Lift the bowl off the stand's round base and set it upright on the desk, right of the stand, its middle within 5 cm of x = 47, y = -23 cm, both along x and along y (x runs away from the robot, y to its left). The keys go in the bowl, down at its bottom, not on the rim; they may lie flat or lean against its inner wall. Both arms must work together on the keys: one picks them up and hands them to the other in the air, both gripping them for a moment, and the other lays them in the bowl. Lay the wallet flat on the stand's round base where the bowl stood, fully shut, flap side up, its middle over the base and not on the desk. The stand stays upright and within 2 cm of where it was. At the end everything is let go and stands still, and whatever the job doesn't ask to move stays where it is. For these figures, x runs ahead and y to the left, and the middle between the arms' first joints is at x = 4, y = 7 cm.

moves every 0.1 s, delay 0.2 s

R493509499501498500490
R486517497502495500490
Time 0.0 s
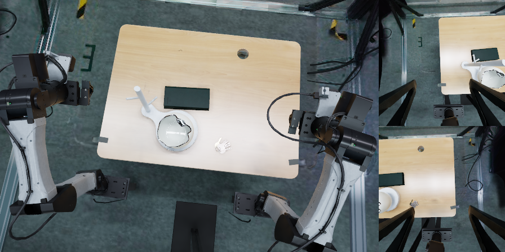C577 R586692300504589545599502489098 L413689325507587548599499487098

R477523495504493500495
R472522493507492500500
R470523492507491501500
R480514494505494501500
R479516495505494501500
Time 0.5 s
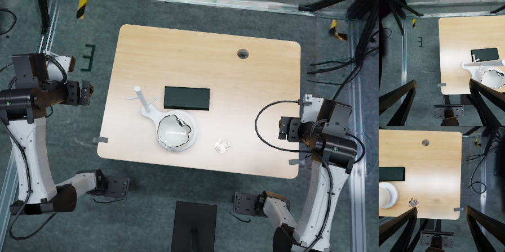C577 R579703299500589546600502497089 L413689325507587548599499487098

R476519497507493501500
R471525493506492502500
R479516495505494502500
R479517495505494501500
R476520497506493501500
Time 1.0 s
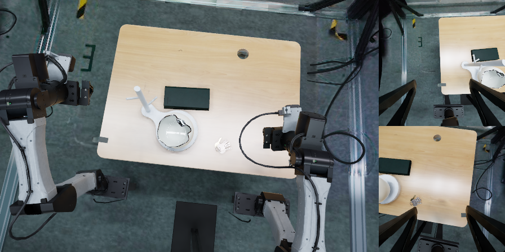C577 R570714296494587550600502508089 L413689325507587548599499487098

R472526494506492501500
R480518496505495501500
R481518495504496501500
R479520497506495501500
R475526495506493501500
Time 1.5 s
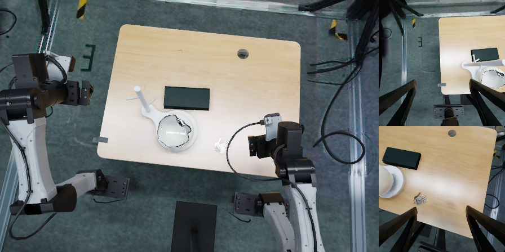C577 R560725294487584553598503520089 L413689325507587548599499487098

R482519495504496501500
R482519496504496501500
R479520498506495501500
R475526495505493501500
R483519496504496501500
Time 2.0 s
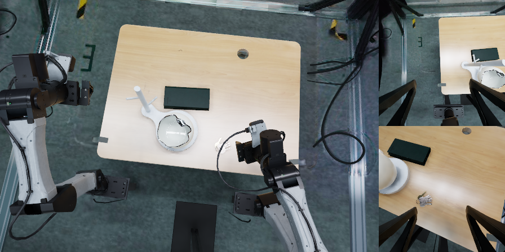C577 R550736292480581555595503531089 L413689325507587548599499487098

R484518497504497501500
R483516499505497501500
R482518497504496501500
R486517498503497501500
R489514498503498500500
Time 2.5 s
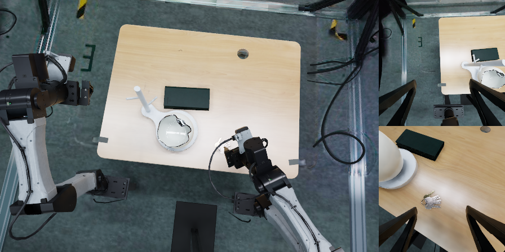C577 R541746290474578557591502540089 L413689325507587548599499487098

R491511499502498500500
R492507500
R493505501502499501500
R494504501
R494505500503499501500
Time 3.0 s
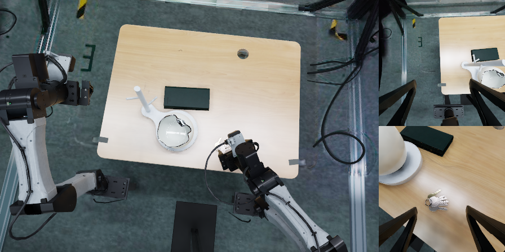C577 R537753289471577557589501545089 L413689325507587548599499487098

R494505500
R494504500
R497501501
R498499502
R499498503
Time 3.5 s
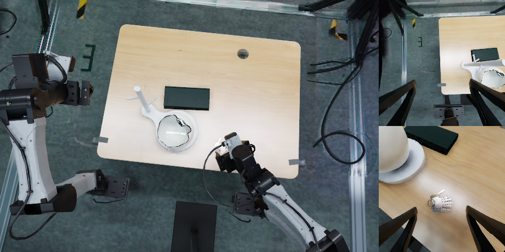C577 R534755288469576557588500547089 L413689325507587548599499487098

R499497503
R499497502
R499497502
R498497502
R499498502
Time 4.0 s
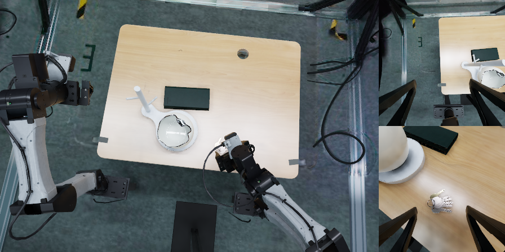C577 R534756288470576558589500546089 L413689325507587548599499487098

hold
hold
hold
R497508502
R496516504
R497522501
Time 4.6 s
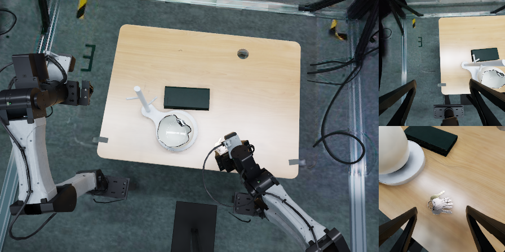C577 R534755289469575559589500546089 L413689325507587548599499487098

R499518498498500498500
R499513499
R499511501
R499512501
R500512500
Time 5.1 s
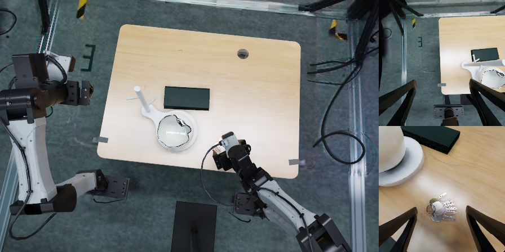C577 R532761291469574560589500546089 L413689325507587548599499487098

R499511500
R499511500
R500511500
R500508499
R501505498
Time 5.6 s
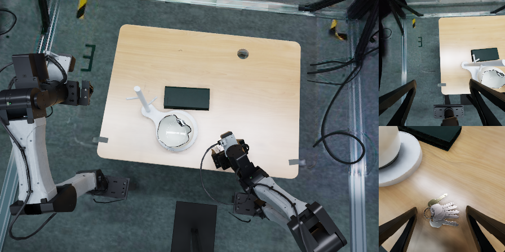C577 R532764292469574560589500546089 L413689325507587548599499487098

R500503499
R500502499
R500502499
R500502499
R500502499
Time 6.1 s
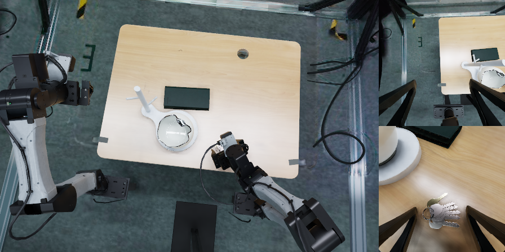C577 R532766292470574559589500546089 L413689325507587548599499487098

hold
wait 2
R500500500499500500494
R500500500499500500494
R500500500499500500487
R500500500500500500487
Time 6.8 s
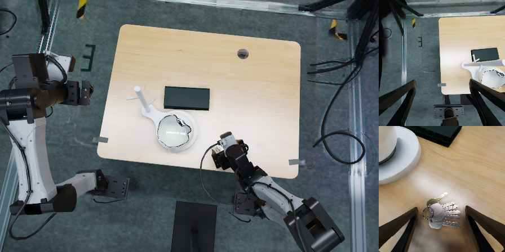C577 R532766292470575559589500546085 L413689325507587548599499487098

R500500500500500500487
R500500500500500500487
R500500500500500500487
R500500500500500500487
R500500500500500500494
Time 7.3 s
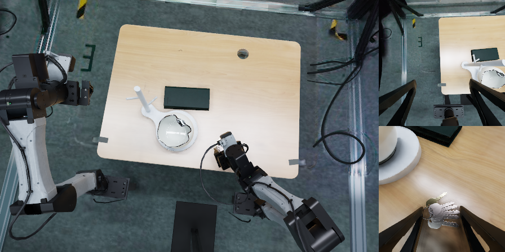C577 R532766292469575559589500546065 L413689325507587548599499487098

R500500500500500500494
R500491500500500500494
R500481500500500500504
R499471502
R495463507503500502500
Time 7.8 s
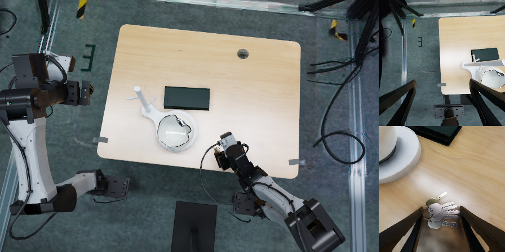C577 R532766291471576557589500546065 L413689325507587548599499487098

R490465513506500504500
R489470516508500506500
R492480512506500504500
R493483510505500504500
R493483510505500504500
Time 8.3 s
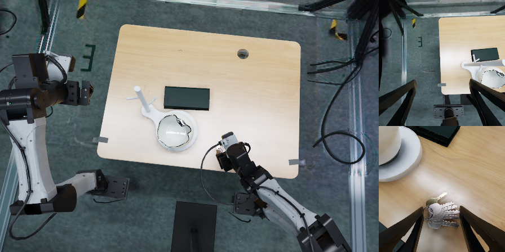C577 R533761289472579555589499546065 L413689325507587548599499487098

R493483510505500504500
R494485509505500503500
R496490506503500502500
R498495503
R499497502
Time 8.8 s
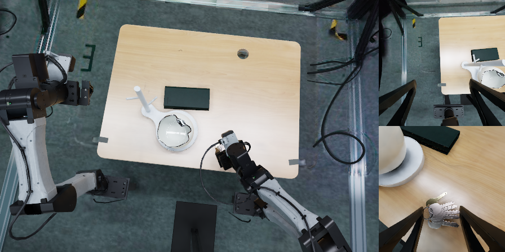C577 R532758291471576558589500546065 L413689325507587548599499487098

R499498501
R499498501
hold
hold
hold
hold
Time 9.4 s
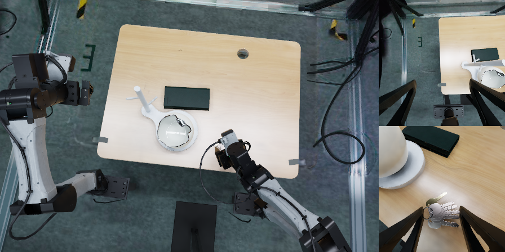C577 R532757292470575558589500546065 L413689325507587548599499487098

R494496501502499503500 L509504497498502498460
R489492503505497505500 L519507494497503495460
R483488502507495508500 L531511490495505492460
R480490500506493509500 L539513486494506489477
R480494497505492508500 L541511484494506488488
R480498494504491508500 L542509483494506487500
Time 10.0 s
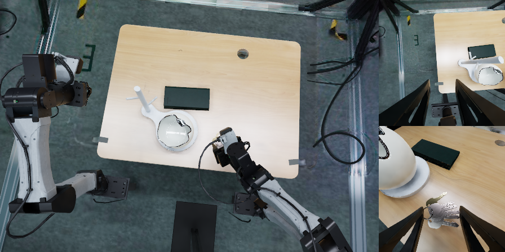C577 R527751295463567565588502548065 L419693324511589544598496483042

R480502492503490507500 L543509483494506486500
R481507490502490506500 L544510483494506486500
R481511489501490505500 L545509484494506486500
R481511489501490505500 L545508483494506486500
R481511489501489505500 L545509483494505485500
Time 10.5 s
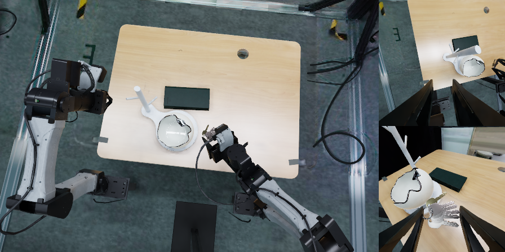C577 R517739299448547571583508556065 L435700318527591532595481474036

R481511490501489505500 L545509482493505485500
R480512490501489505500 L544508481492505485500
R480512489501489505500 L544508481492506485500
R480513489501489504500 L544508481492506485500
R480512490502489504500 L544509481491506486500
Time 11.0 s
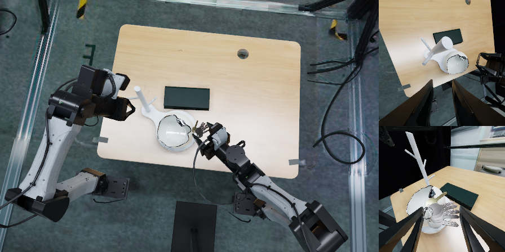C577 R507731301435527571575511565065 L452706313542588521588465468036

R479512491502489504500 L544509480490506486500
R480511491502489504500 L541509481490506487500
R481511492501490503500 L537510483490506488500
R483509493500491503500 L531509485490505490500
R484506494500492502500 L526507486491504492500
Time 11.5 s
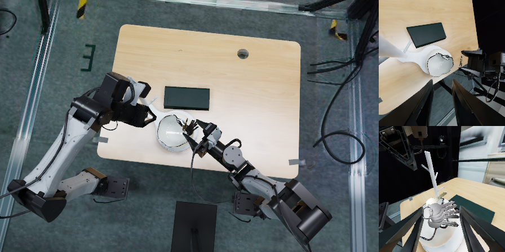C577 R499727302425510566566512574065 L469711307557581510578450463036

R486504495500493502500 L522504488493503493500
R490506495499494501500 L515502491495502495500
R491508495499495500500 L512502492495502495500
R491508495499495500500 L512502493495502496500
R491507496499495500500 L513502492495503496500
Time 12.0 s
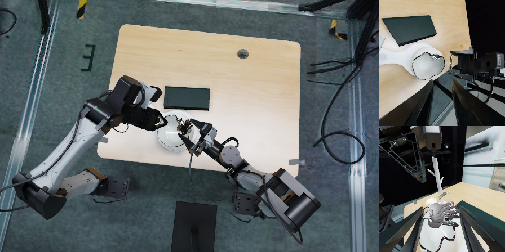C577 R495725302421502562562512578065 L477714304563577503573442464036

R492508496499495500500 L513502493496503496500
R492508496499495500500 L512502493496503496500
R492508496498495500500 L511503493496503496500
R493509496498496500500 L510502493496503496500
R494509495498496499500 L508501494497502497500
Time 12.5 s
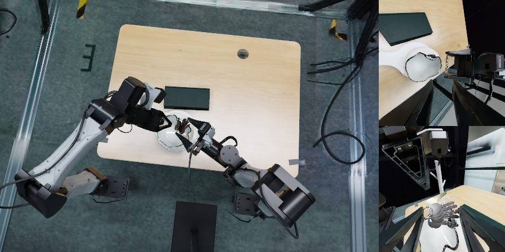C577 R492723302420498560559511580065 L480715303566575500570439464036

R495512495497497498500 L506500495497502497500
R496512495497497498500 L504500495497501498500
R496512495497497498500 L504500496498501498500
R497511496497497498500 L504499496
R498509496497497498500 L504499496
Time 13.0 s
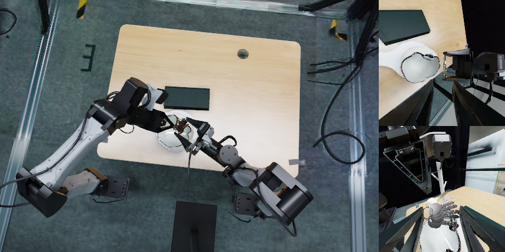C577 R491723302419497559558511581065 L482716302567574498569437464036

R499506497 L503499497
R499505498 L502499498
R500504499
R501503500
R501502500
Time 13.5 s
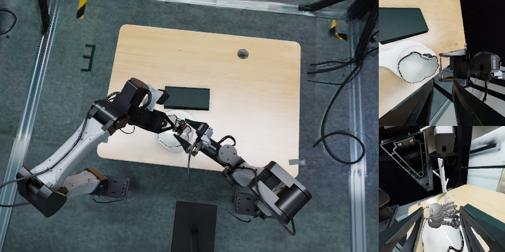C577 R491725301418499557556512582065 L482716302568573497568436464036

R501502500
hold
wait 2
L506509501
L510516502
L511521501
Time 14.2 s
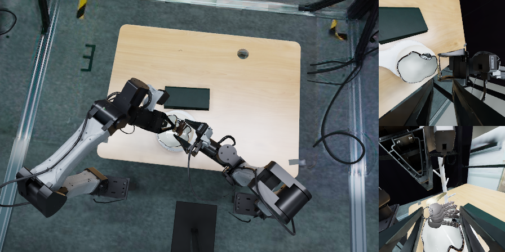C577 R491725301417499556556512582065 L483716302568573497567435464036

L506516501498499502500
L505512501
L505510502
L506511502
L504511502500498503500
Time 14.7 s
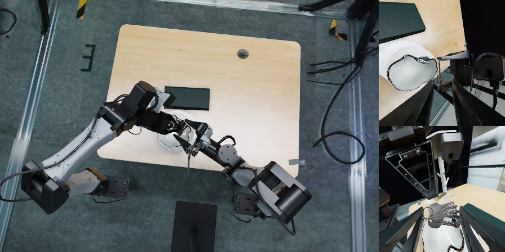C577 R491725301417499556556512582065 L488721301569572495566434464036

L504510502500498502500
L503509503
L503509503
L503509503500498503500
L501506502501499503500
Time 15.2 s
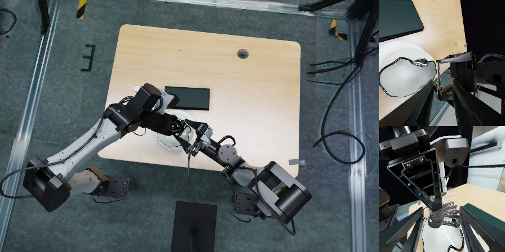C577 R491725301417499556556512582065 L490724301570572495566434464036

L499504503
L498502504
L498502504
L499502504
L499502504
L499501503
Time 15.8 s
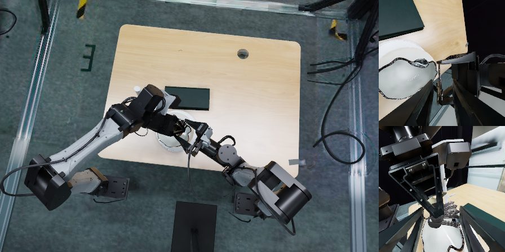C577 R491725301417499556556512582065 L491726301569573495566434464036

L499500502
hold
hold
L500499500500500499464
L500499500500500499463
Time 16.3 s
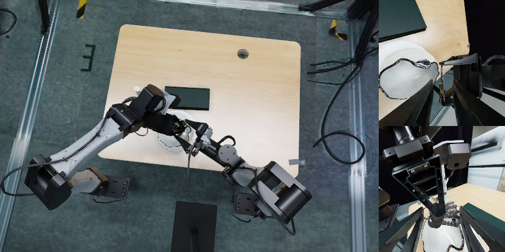C577 R491726301417500556556512582065 L491727302568574496568436464036

L500499500500500499488
L501499500500500499494
L500499500500500499494
L500499500500500499494
hold
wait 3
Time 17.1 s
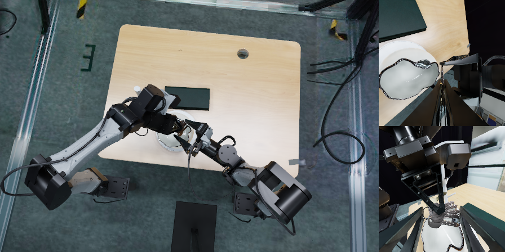C577 R491726301417500556556512582065 L491727302568574496568436464006

hold
L501498499
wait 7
R500499500500501500533
R500499500500501501533
R500499500501500501518
hold
hold
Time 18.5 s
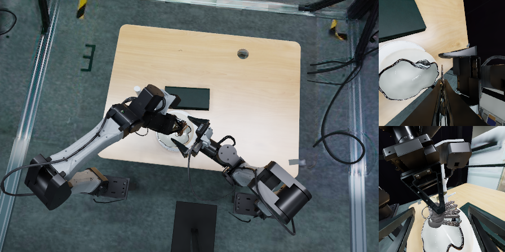C577 R491726301417500556556512582097 L491727302568573496567435464006

R500503500
R500502500
R500504500
R510501493498501499500 L490490501500499501494
R521496485 L480481501501498502494
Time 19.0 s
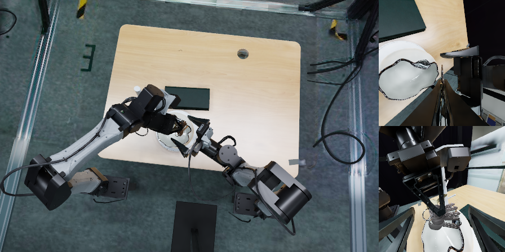C577 R491724301417498556556512582098 L491726302568573496567435464006

R530491481493506500500 L479477504506495506494
R532484481489510502500 L483476510512491509494
R529485489486515503500 L489490511514488514494
R524486494485518504500 L492503511513484518494
R519491499484519504500 L494518511512482520494
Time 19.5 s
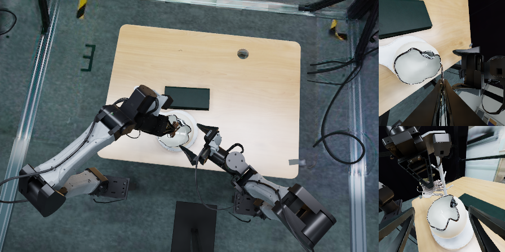C577 R499726294421510560561519577098 L484721300563578501574441467006

R518490503484521505500 L494527514512481520494
R514484506486521506500 L494537515510484516494
R511477508488520508500 L493550514506487513494
R508475509492517508500 L491551510502490511494
R508478508491517508500 L494551508501493509494
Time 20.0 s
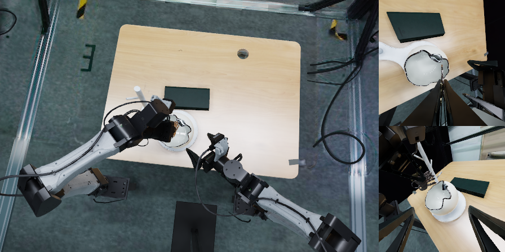C577 R506730290435531569576533556098 L485727301548586520586459471006

R507480506489517506500 L498550507501496507494
R505479506492515507500 L498544505500497507494
R505477507491516508500 L499544504499498507494
R506481506489517507500 L503539507500498506494
R503482505492514507500 L501533505499499506494
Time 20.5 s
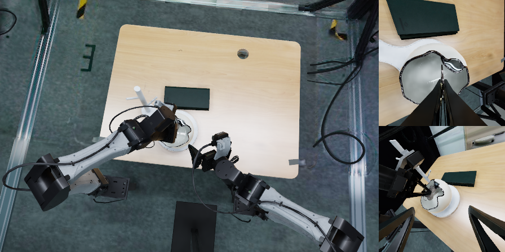C577 R509730290448544574584540535098 L486743303543587524590463476006

R502483505491515507500 L496525501499499506494
R504487504487516505500 L495515501500499505494
R504487505485518505500 L495512501500499505494
R502485505485519507500 L495512501500499505494
R501486505485520507500 L495512501500499505494
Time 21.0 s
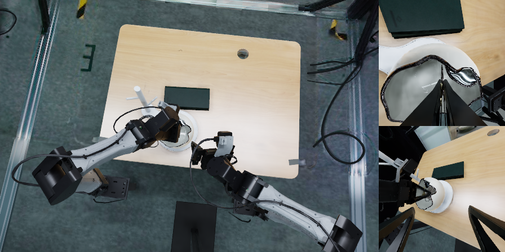C577 R513731290462559572589543511098 L487749305542588524590463476006

R501487505485520507500 L495512501500499505494
R501488505485521507500 L495510501500499504494
R501489504484520506500 L497506500
R500491505483520507500 L498504500
R500492505483520507500 L499502500
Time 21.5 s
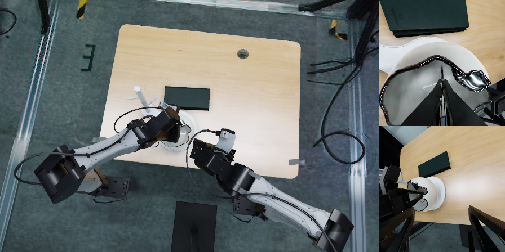C577 R515731288479576561589540480098 L487751305539589524591466477006

R499493504483519507500
R498494503482519506500
R498495502482519506500
R498496502482518506500
R498496502482518506500
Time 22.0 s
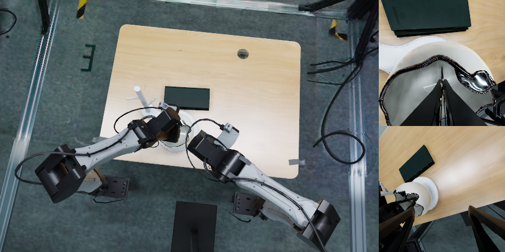C577 R517732288493590543580531449098 L486752305538589524592467477006

R497496502482518505500
R497497502482518505500
R497497502482518505500
R497497501482517505500
R496497501483516505500
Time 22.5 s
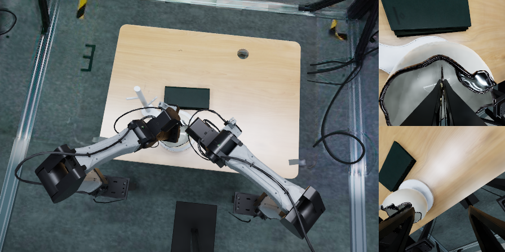C577 R519733288501598519565514425098 L486752305538589524592467477006

R496496501487513504500
R496495502491510504500
R496494502495506504500
R497494502498504503500
R497494502499502502500
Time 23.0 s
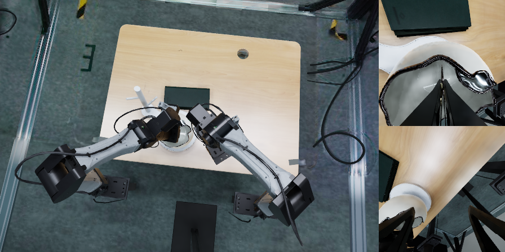C577 R519734288501600501551500414098 L486752305538589524592467477006

R498494503
R498494503
R499496503
R500498502
hold
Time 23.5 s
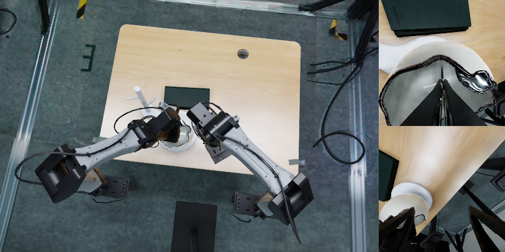C577 R518733288499600499549500413098 L486752305538589524592467477006

hold
hold
hold
R500500500500500500494 L500500499500500500522
R500500500500500500494 L500500500500500500522
R500500500500500500487 L499500500500500500515
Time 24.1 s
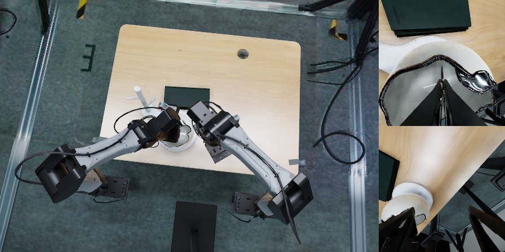C577 R518733288499600499549500413096 L486752305538589524592467477009

R500500500500500500487
R500500500500500500487
R501500500500500500487
R500500500500500500487
R500500500500500500487
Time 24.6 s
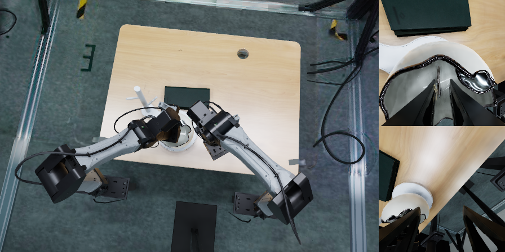C577 R518733289499600499549500413074 L486752305538589524592467477027

R500500499500500500487
R500500499500500500487
R500500500500500500490
R500500499500500500495
hold
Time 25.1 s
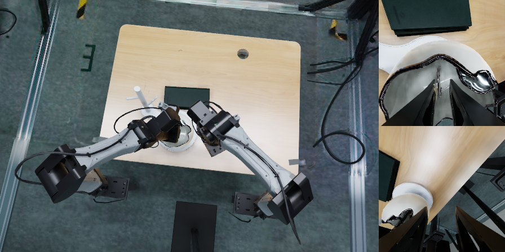C577 R518733289499600499549500413050 L486752305538589524592467477027

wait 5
L496489497
L492478494
L492463495
L497451499504500496500
L505457504505500494500
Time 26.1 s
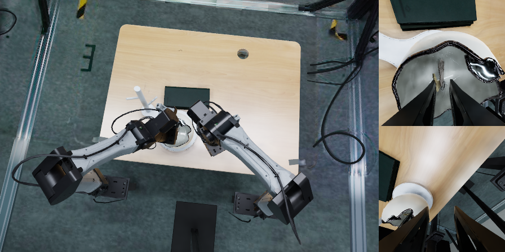C577 R518733289499600499549500413047 L482751302534592521593470478027

L508454507505500494500
L506453505503500496500
L507453506503500496500
L502450509505500495500
L493451510505499497500
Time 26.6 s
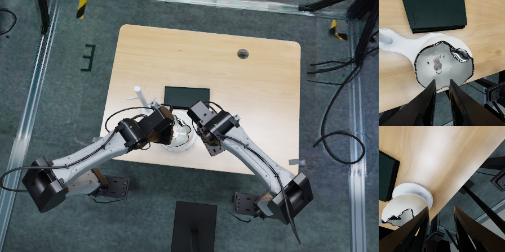C577 R518733289499600499549500413047 L480737300534592521593470478027

L490454511506499498500
R492501501 L483457516508499498500
R483502502 L475463518508499500500
R476502504 L468465519509499502500
R479502504 L480471516508501500500
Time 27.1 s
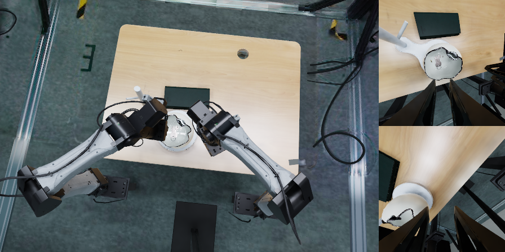C577 R518733289499600499548500412047 L475724302533592523594471480027

R473502505 L479471516509501501500
R464501506 L474471516508500502500
R455503507 L468467518509500503500
R468504504 L477471516509501501500
R474503504 L476472516509501502500
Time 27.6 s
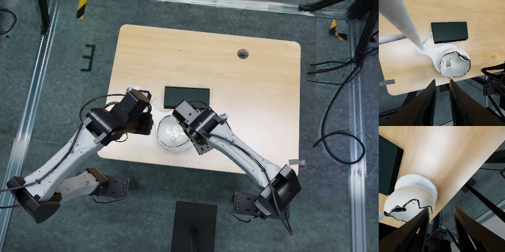C577 R507733290499600499549500413047 L463716306528592527595476482027

R476501505 L471472515508501504500
R471502506 L465468517509500504500
R479504503 L477472515509501502500
R488504502 L476473514509502503500
R494502501 L470474514508501504500
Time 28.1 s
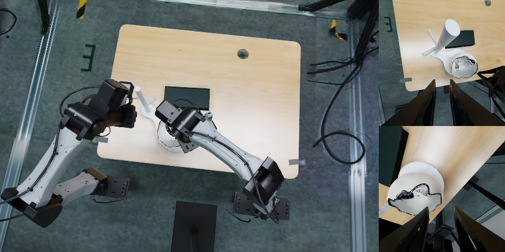C577 R496734291499600499549500413047 L451709310523592532597481484027

R495501502 L464471517508500504500
R496501502 L476476513507502503500
R496501502 L476477513507503504500
R497502501 L472478514507502504500
R498502500 L465475517507501505500
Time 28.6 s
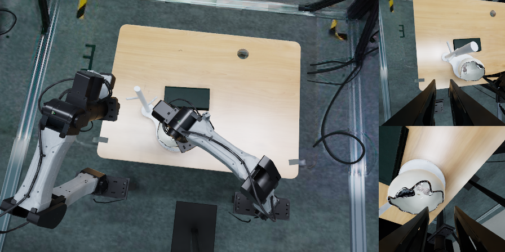C577 R494734292499600499548500412047 L439702315517591538598487486027

L477481513505503503500
L478483513505504503500
L477484513505503503500
L475482514505503504500
L479483512505503503500
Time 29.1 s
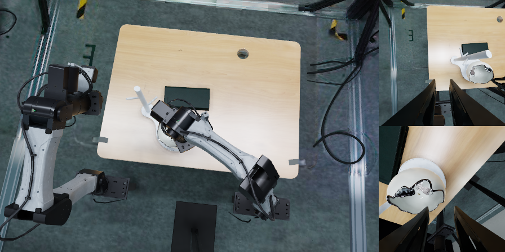C577 R494735292499600499548500412047 L426696319512590543599493488027

L485486511504503503500
L487488509504503502500
L489489509503503502500
L490489508503503501500
L492490508503502501500
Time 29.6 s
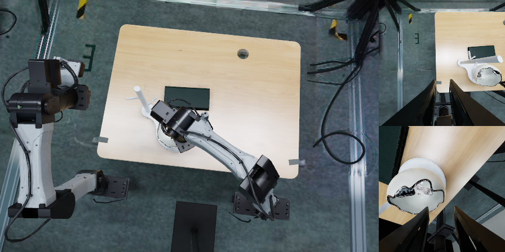C577 R494734292499600499548500412047 L418693322508589546599497489027

L492490507503502501500
L492490507503502501500
L492490507503502501500
L494491506503502500500
L496492505503502500500
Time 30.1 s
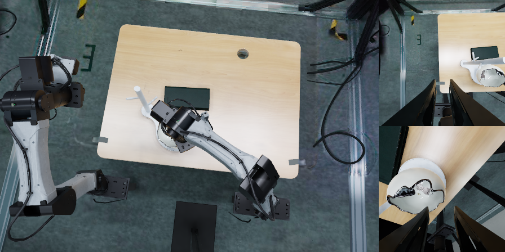C577 R494734292499600499548500412047 L414691323507588546599499488027

L498492505
L499492505
L500492505
L499493505
L499493504
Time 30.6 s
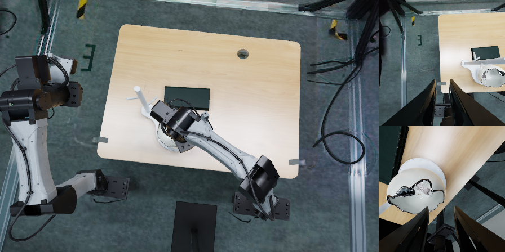C577 R494734292499600499548500412047 L413691324506588547599499487027

L500494503
L500496502
L500498501
hold
hold
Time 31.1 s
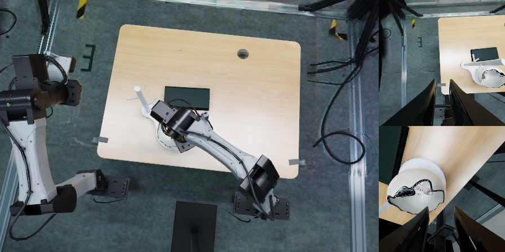C577 R494735292499600499548500412047 L413689325507587549599499487027

hold
R500509499500499500500
R500519498500498500500
R502528496499497500500
R507532493498497498500
R507528493498497498500
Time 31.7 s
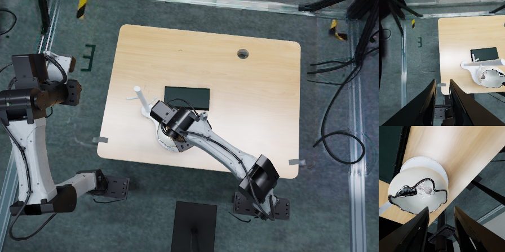C577 R493737292497600500548502412047 L413689325507587549599499486027

R506523493498497498500
R506517493498497498500
R506516494498497498500
R505516495498498499500
R505516495498498499500
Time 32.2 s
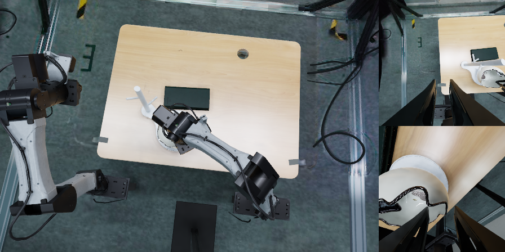C577 R493745292498600500549501413047 L413689325507587549599499486027

R506516494498498498500
R506517494498498498500
R506517494498498498500
R506514494497498498500
R506511494497498498500
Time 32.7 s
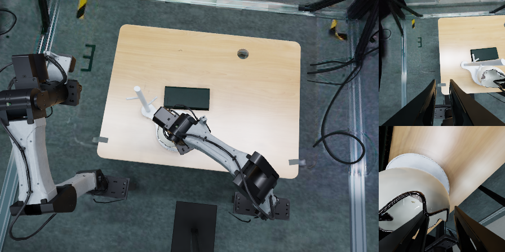C577 R493748292497600501549502413047 L413689325507587549599499486027

R505509494498498498500
R505509494498498498500
R505509494498498498500
R504506496
R502503498
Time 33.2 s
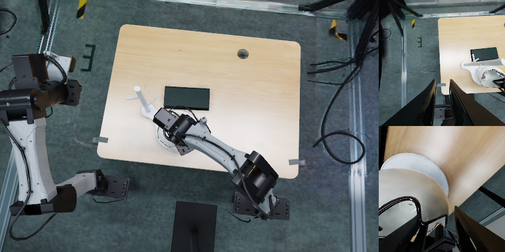C577 R493750291498600500550501413047 L413689325507587549599499486027

R501502499
hold
hold
hold
hold
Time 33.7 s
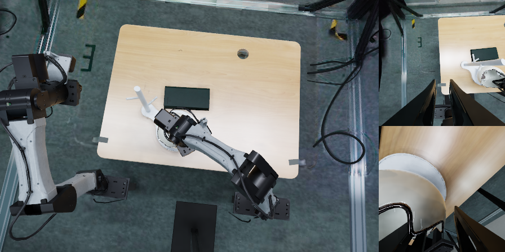C577 R494752290499600499551499414047 L413689325507587549599499486027

R500500500500500500494
R500500500500500500494
R500500500500500500489
R500500499500500500489
R500500499500500500489
R500500500500500500489
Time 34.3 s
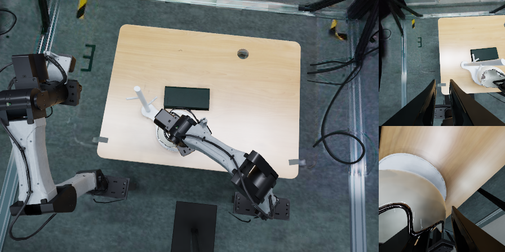C577 R494752290499600499551499414034 L413689325507587549599499486027

R499499500500500501489
R499499500500500501489
R500499500500500500490
R500499499499500500492
R500499500500500500494
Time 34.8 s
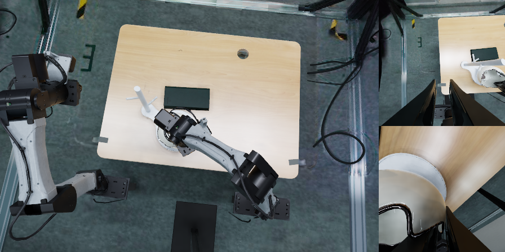C577 R494752290499600499551499414013 L413689325507587549599499486027

R500499501500501500495
R500499500500501500495
R500499501500501500495
R500491500500501500504
R500483501
R498475501
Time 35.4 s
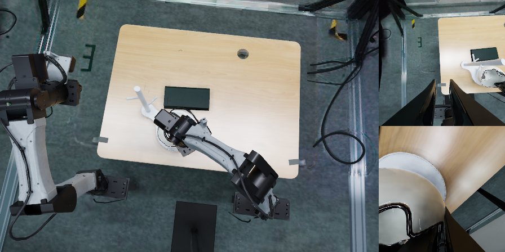C577 R494752290499600498552499414009 L413689325507587549599499486027

R494468505502500503500
R489471510504500506500
R487476512506500507500
R489481510505501506500
R490482509505501506500
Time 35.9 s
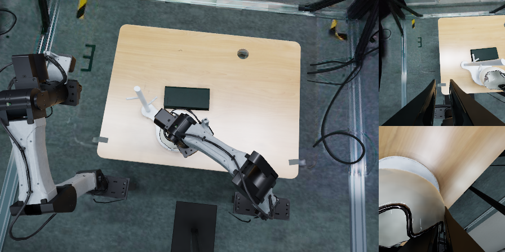C577 R497748288504600494551493414009 L413689325507587549599499486027

R490482510505501506500
R491482509505500506500
R492483508504500505500
R495487505503500503500
R497490503503500503500
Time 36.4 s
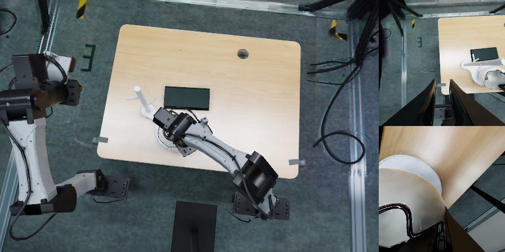C577 R495747289502600495551495414009 L413689325507587549599499486027

R499493502
R501494500
R501494500
R501495500
R501497500
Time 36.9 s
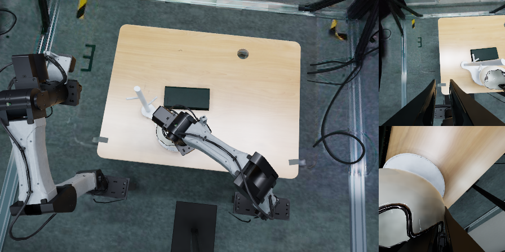C577 R494745290499600497551498414009 L413689325507587549599499486027

hold
R502502500
R502502500
R502502499
R501502499
R502502499
R502502500
R502502500
R502502499
R511502503
R521502508
R531501514
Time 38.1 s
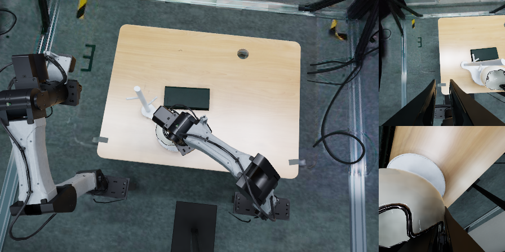C577 R494744290499600498552499414009 L413689325507587549599499486027

R537500520
R540501521501500500500
R540501519
R539502519
R539503519500497500500
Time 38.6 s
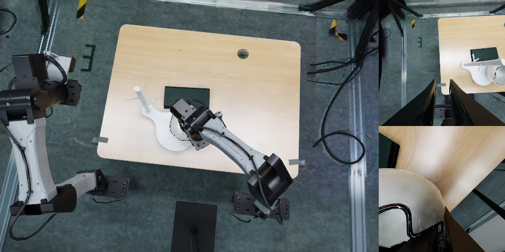C577 R508744295499600497549498413009 L413689325507587549599499486027

R528503514500496500500
R528503514500496500500
R530503514500496501500
R537503517500497501500
R528502514
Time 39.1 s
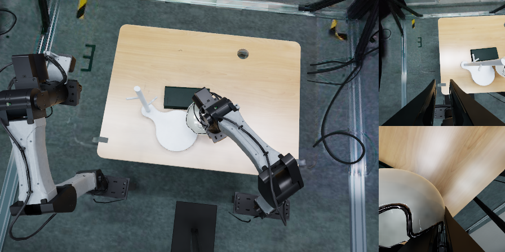C577 R522744301500600497549498413009 L413689325507587549599499486027

R527502514500497501500
R529503514500496501500
R536503516500497501500
R528503513500497501500
R527503513500497501500
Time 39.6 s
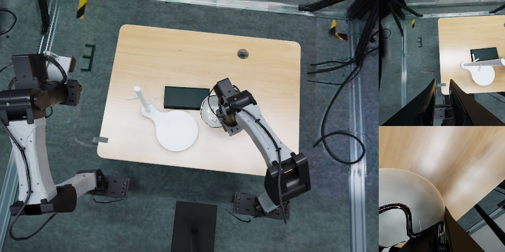C577 R536744307500600498548498412009 L413689325507587549599499486027

R529503514500496502500
R536503518500497502500
R527503515500497502500
R525504517500497502500
R527504520500496502500
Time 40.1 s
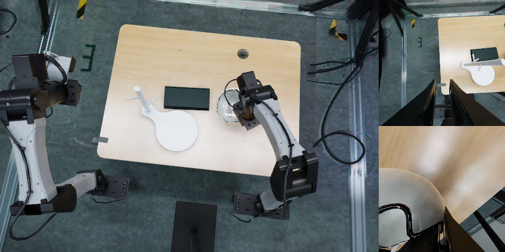C577 R551744312501600498547498412009 L413689325507587549599499486027

R533504525500497503500
R525504523499497502500
R525507521498497502500
R527508521498497503500
R534508525498497503500
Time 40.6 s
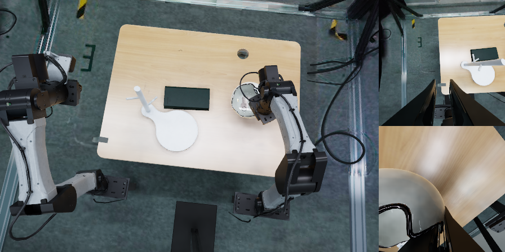C577 R564743317501600499547499412009 L413689325507587549599499486027

R526507521499498503500
R522513520499497503500
R519517518499497503500
R520520519499497504500
R519519519499498503500
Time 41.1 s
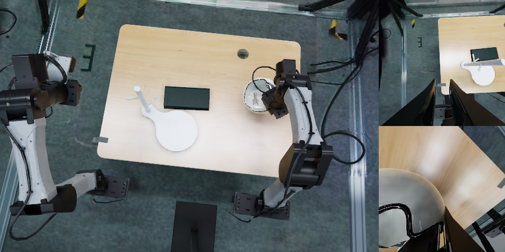C577 R576744322502600498547498412009 L413689325507587549599499486027

R511514517500498503500
R504515515501498503500
R501517513501498504500
R501520511500499504500
R500523506498500504500
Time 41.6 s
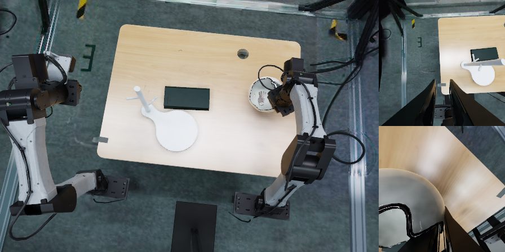C577 R582747325502600498549498413009 L413689325507587549599499486027

R499525504497500504500
R499526502496500504500
R499528499495500504500
R499527499495500504500
R498524498495500504500
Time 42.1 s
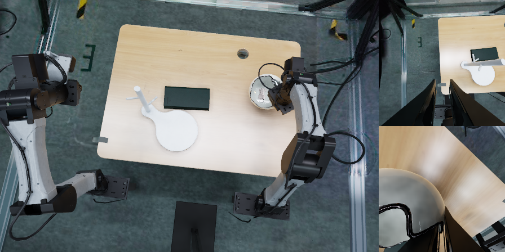C577 R583749328502600502549500413009 L413689325507587549599499486027

R498521499496500504500
R498519499496500504500
R498519499496500504500
R498519499496500504500
R498519499496500504500
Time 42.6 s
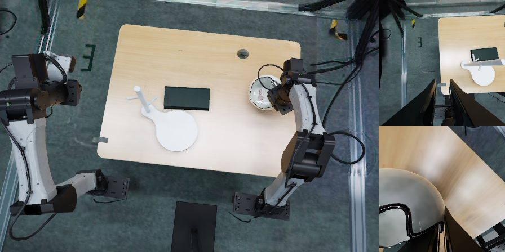C577 R583751327502600501549500413009 L413689325507587549599499486027

R498516498496500504500
R498509499498500503500
R497503500
R497500501
R498499501
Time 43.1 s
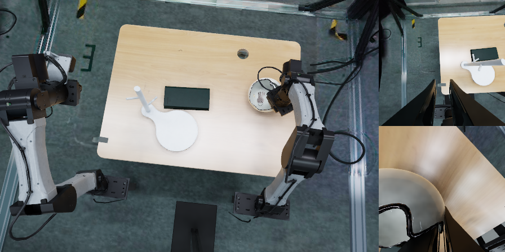C577 R583756327501600497549497413009 L413689325507587549599499486027

R499499500
hold
hold
hold
R500499500500500500528 L512502502500503502540
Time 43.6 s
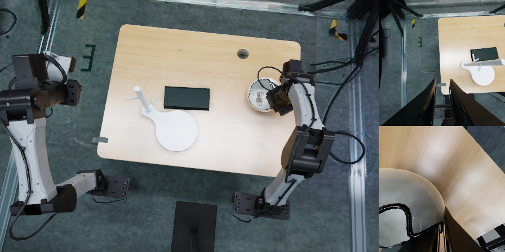C577 R582756327499600497549498413009 L413689325507587549599499486027

R500499500500500500528 L523503503499507503540
R501499500500500500515 L535504504499510505540
R502499500 L540505506499511506532
R502499500 L541505507499511507520
R502493500 L540504508500511507505
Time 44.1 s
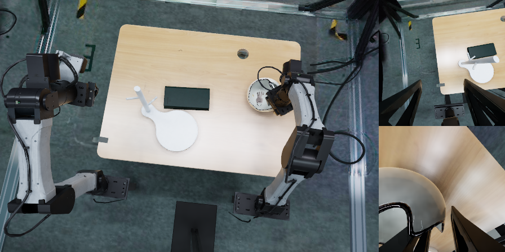C577 R582756327498600498549499413035 L421690325509588547597502477085

R501486500 L540504508501511508500
R501480502 L541505508501511508500
R501482505 L527503507501507506500
R501475505 L527505508501507505500
R501467503 L532506508502510506500
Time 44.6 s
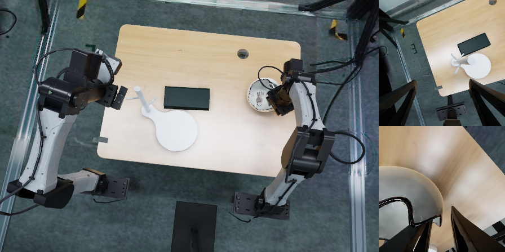C577 R582754327498600496549498413035 L439693327510590543590510458097

R501461505503500499500 L540508507501513507500
R501462506504500499500 L541512507500514508500
R501467506504500499500 L540514508501514508500
R501473504503500499500 L538514508501514508500
R501481503503500499500 L537516508501515508500
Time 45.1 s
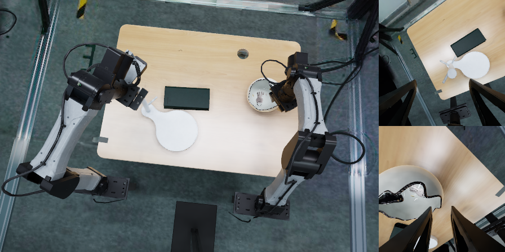C577 R582743327498600496549497413035 L453697329509591540582516445097

R501487502 L538519508501517508500
R501491501 L536519507501517508500
R500491501 L535522506501517509500
R500491501 L535523507501518508500
R501491501 L534524506501517508500
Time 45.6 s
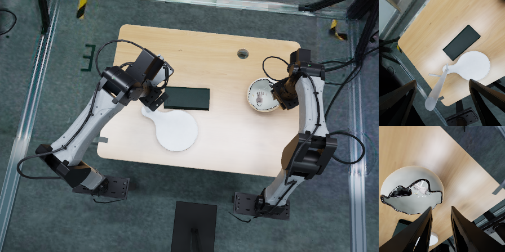C577 R582740328498600497549498413035 L468705331508593537568522430097

R501492501 L533527506500518509500
R501495501 L533529506501518509500
R500498500 L532529506501518508500
L530532505500518508500
L528534505500518509500
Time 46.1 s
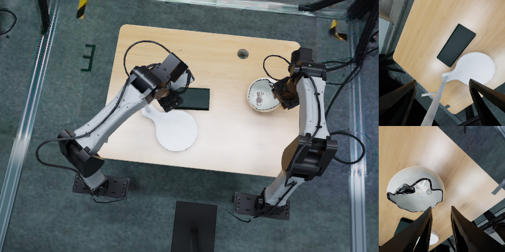C577 R582738328498600499549500413035 L481716334507594535551527418097

L529536505500518509500
L521525503500514507500
L520525502500514506500
L522527505501515506500
L527535505501517507500
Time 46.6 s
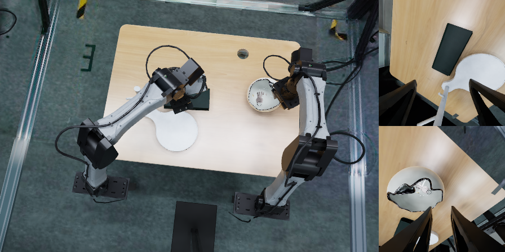C577 R582737328498600499549500413035 L490729336504595531532528410097

L521530501500514507500
L519529500500514507500
L520524503501514505500
L521525503501513505500
L518526501500512506500
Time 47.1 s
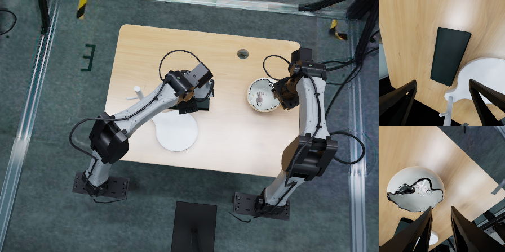C577 R582737328498600499549500413035 L496741338503595530517530406097

L515522500500511505500
L514517500500510504500
L513513500501508503500
L513512500501507502500
L512512499501507502500
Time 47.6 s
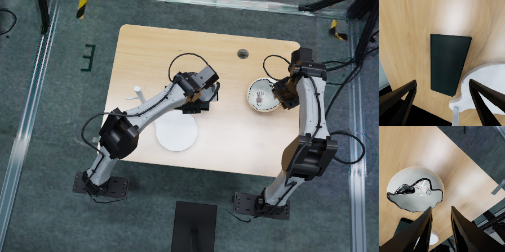C577 R582737328498600499549500413035 L501748340501596529505529404097

L511512499500507503500
L511512498500507503500
L510512497500506503500
L508510496500505502500
L507508497500504502500
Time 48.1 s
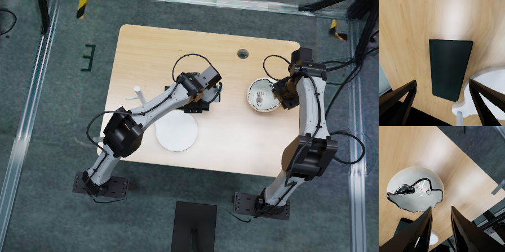C577 R582737328498600499549500413035 L503751341501596529500529404097

L507506497500503501500
L507506497500503501500
L506506496500503501500
L506506496500503501500
L505505497
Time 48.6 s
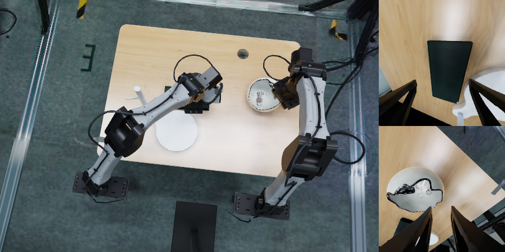C577 R582737328498600499549500413035 L503752341501596529498529404097

L503504498
L501502500
hold
hold
hold
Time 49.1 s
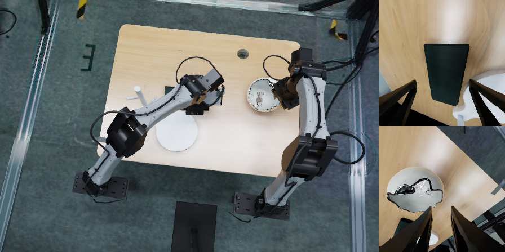C577 R582737328498600499549500413035 L505754340501596529496529404097

L500509497
L499518495500499501500
L496527493499499503500
L493531493498499503500
L493524495498498503500
L492517498497498503500
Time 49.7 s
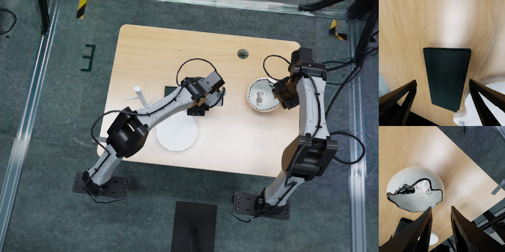C577 R582737328498600499549500413035 L507757340503595531495532405097

L493511502497498502500
L494508505497498502500
L496505507497499501500
L497504508493499500500
L496505507489499500500
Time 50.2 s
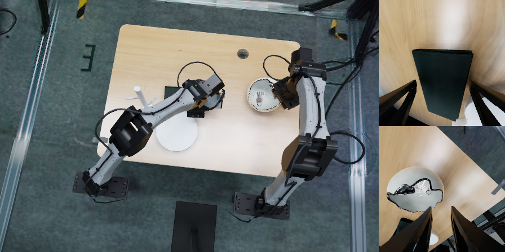C577 R582737328498600499549500413035 L506763340500596530494530405097

L496508507485498500500
L497510504483499499500
L499509503485499498500
L500508503485499497500
L499508503485499497500
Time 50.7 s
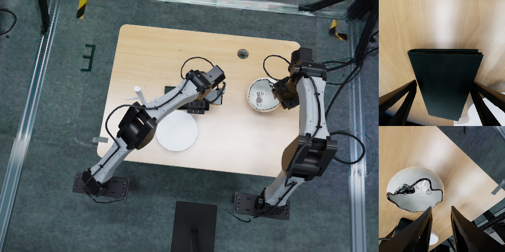C577 R582737328498600499549500413035 L506765342496599516494515401097

L500507503489499497500
L500505503494499496500
L499503502497499497500
L498503501497498498500
L497503501497498499500
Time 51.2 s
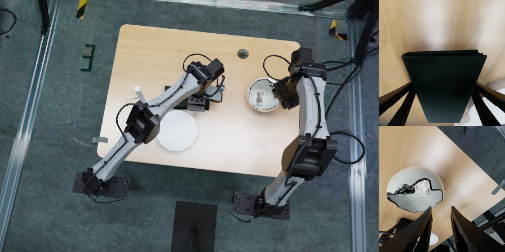C577 R582737328498600499549500413035 L506766342496600503494503400097

L497503501497498498500
L497503501498498499500
L497503501
L496503499
L497502499
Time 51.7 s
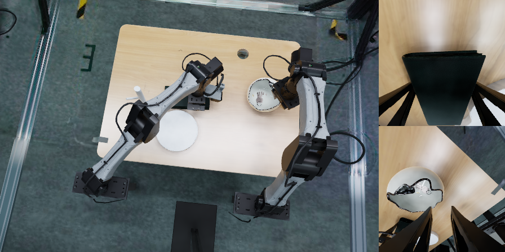C577 R582737328498600499549500413035 L506766342499600501495501400097

L497502499
L497502499
L497502500
L497502500
L497502500
L497502499
L498502499
L498502499
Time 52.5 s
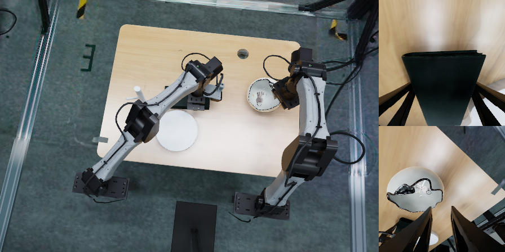C577 R582737328498600499549500413035 L506767342499600501495501400097

L498501499
L498502499
L498502499
L498501499
L498502499
L499502500
hold
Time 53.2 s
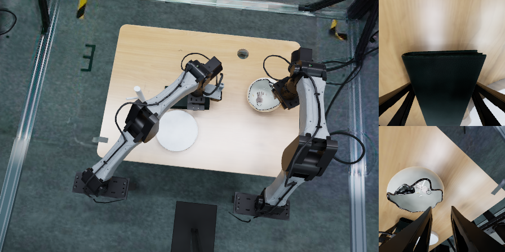C577 R582737328498600499549500413035 L506767342500600500496500400097

hold
L500501500500501501460
L500501500500501501460
L501501501501501500460
L501501501501501500460
L500501501500501500460
L497492496
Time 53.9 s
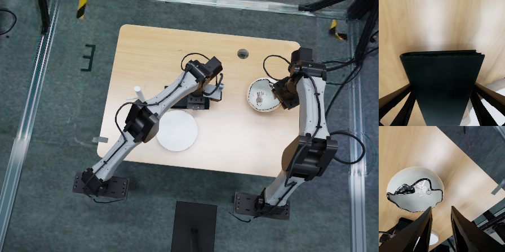C577 R582737328498600499549500413035 L506767342499600500496500400090

L497483493
L495474490
L495465487
L497466489
L503469493502500497490
L506470497503500495490
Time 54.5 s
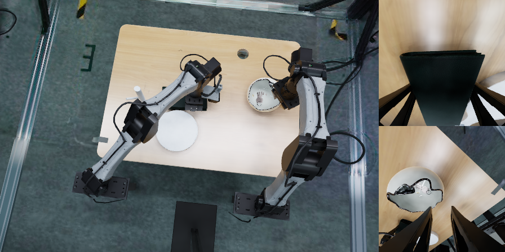C577 R582737328498600499549500413035 L503766340495600498496498400090

L507470498503500494490
L507470498503500494490
L507470497503500494490
L507471499503500494490
L508474499503500494490
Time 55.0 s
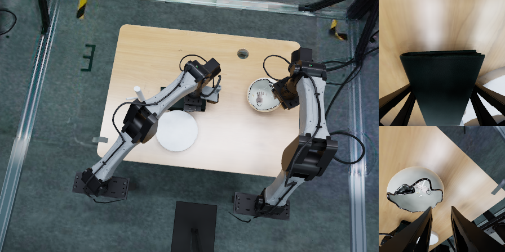C577 R582737328498600499549500413035 L501765340493600498496498400090

L508483499502500495490
L506493498
L504502498
L502504498
L501504499
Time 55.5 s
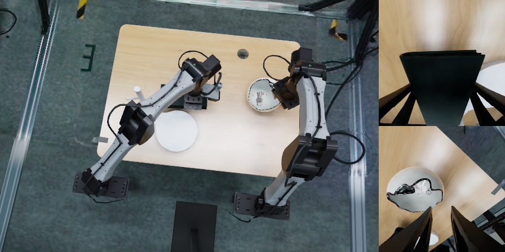C577 R582737328498600499549500413035 L503757340498600502495501400090

L500503499
L500502500
L500502501
L500502501
hold
L500502501
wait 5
L497501488
L494500475
L489495460
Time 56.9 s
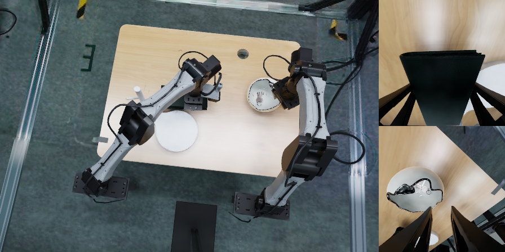C577 R582737328498600499549500413035 L503758339499600501496501400090

L491484456
L492479457
L493483471
L491489471
L490495471500499500490
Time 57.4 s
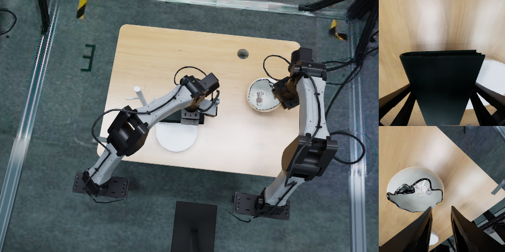C577 R582737328498600499549500413035 L500759324497600500494500400090

L489495468
L493493473
L495492480
L495497487
L496501491
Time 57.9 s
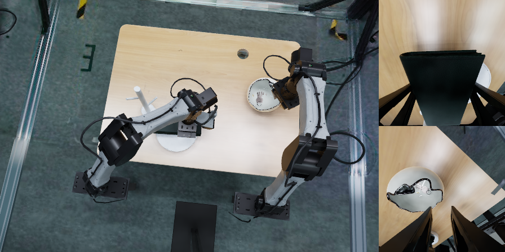C577 R582737328498600499549500413035 L497759312496600499494499400090

L496504493
L496503493
L497502494
L497502494
L498501494
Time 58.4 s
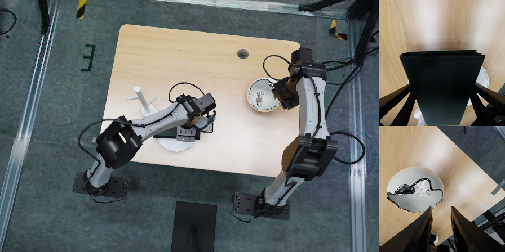C577 R582737328498600499549500413035 L496762309496600499495499400090

L498501494
L497501494
L497500495
L497500495
L497500495
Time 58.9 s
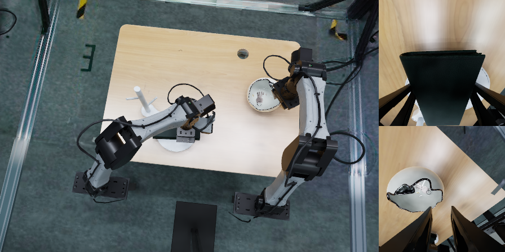C577 R582737328498600499549500413035 L496763309498600500496500400090

L497500495
L498500495
L498500496
L498500498
hold
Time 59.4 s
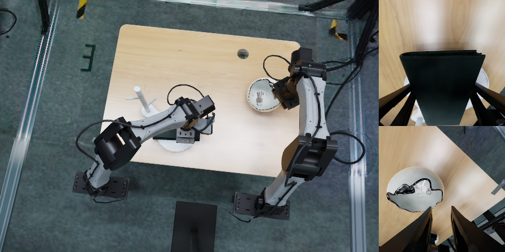C577 R582737328498600499549500413035 L495763308498600500495500400090

hold
hold
L500500500500501500514
L500500500500500500508
L500500500500500500507
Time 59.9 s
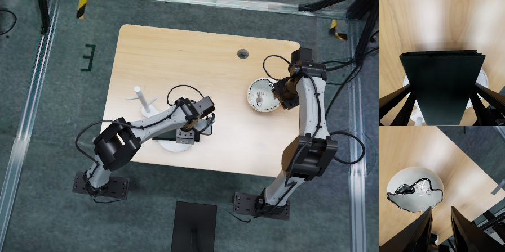C577 R582737328498600499549500413035 L495763308498600500495500400090

hold
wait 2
L500499500504500499500
L500497500508500499500
L500494501514500499500
L499492502518499500500
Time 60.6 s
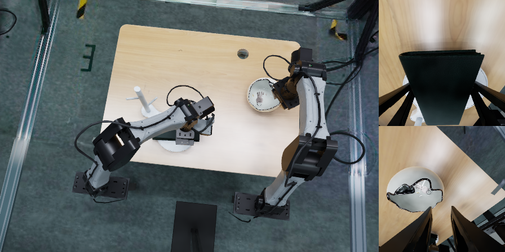C577 R582737328498600499549500413035 L495763307499600502495502400097

L498492502518498501500
L497492503517497501500
L497490503514497501500
L496488500511497501500
L498475501506497500500
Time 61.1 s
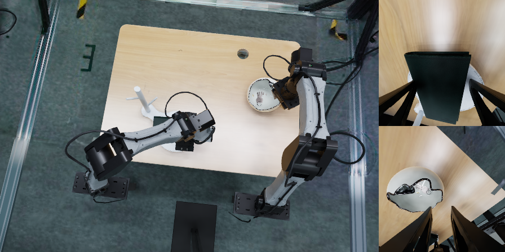C577 R582737328498600499549500413035 L496760305501598519492519402097

L499463503502497500500
L502456507500497498500
L511454512500497495500
L511466511501497494500
L509481510501498495500
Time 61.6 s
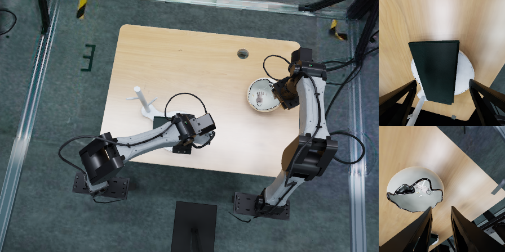C577 R582737328498600499549500413035 L493751302496598521491521403097

L505490509501498497500
L504491509501497497500
L505491509501497497500
L504492509501497497500
L503494508501498497500
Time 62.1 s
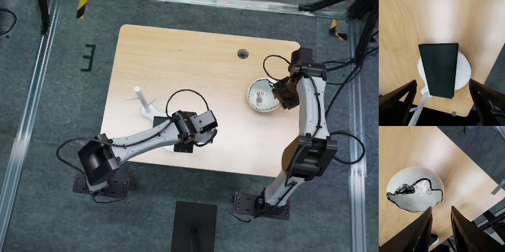C577 R582737328498600499549500413035 L495746303498598521491521403097

L501498505
L501499502
hold
hold
hold
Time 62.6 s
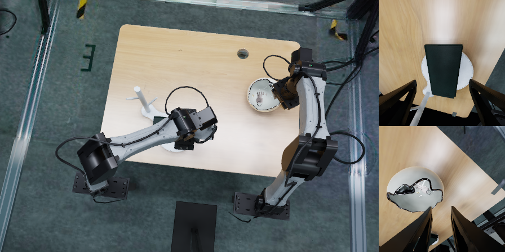C577 R582737328498600499549500413035 L496745305500598521493521403097

hold
hold
hold
hold
hold
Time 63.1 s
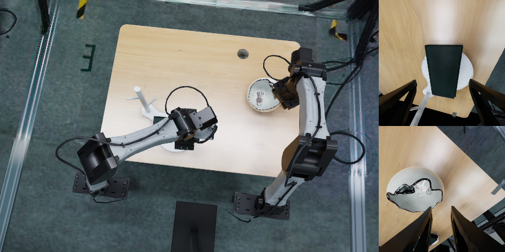C577 R582737328498600499549500413035 L496744305500598521494521402097

hold
hold
hold
hold
hold
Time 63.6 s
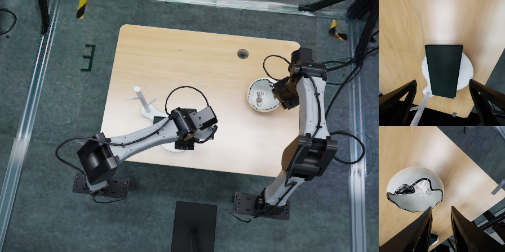C577 R582737328498600499549500413035 L496744305500598521494521402097

hold
hold
hold
hold
hold
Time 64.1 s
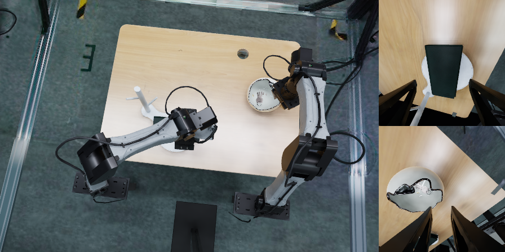C577 R582737328498600499549500413035 L496744305500598521494521402097

done
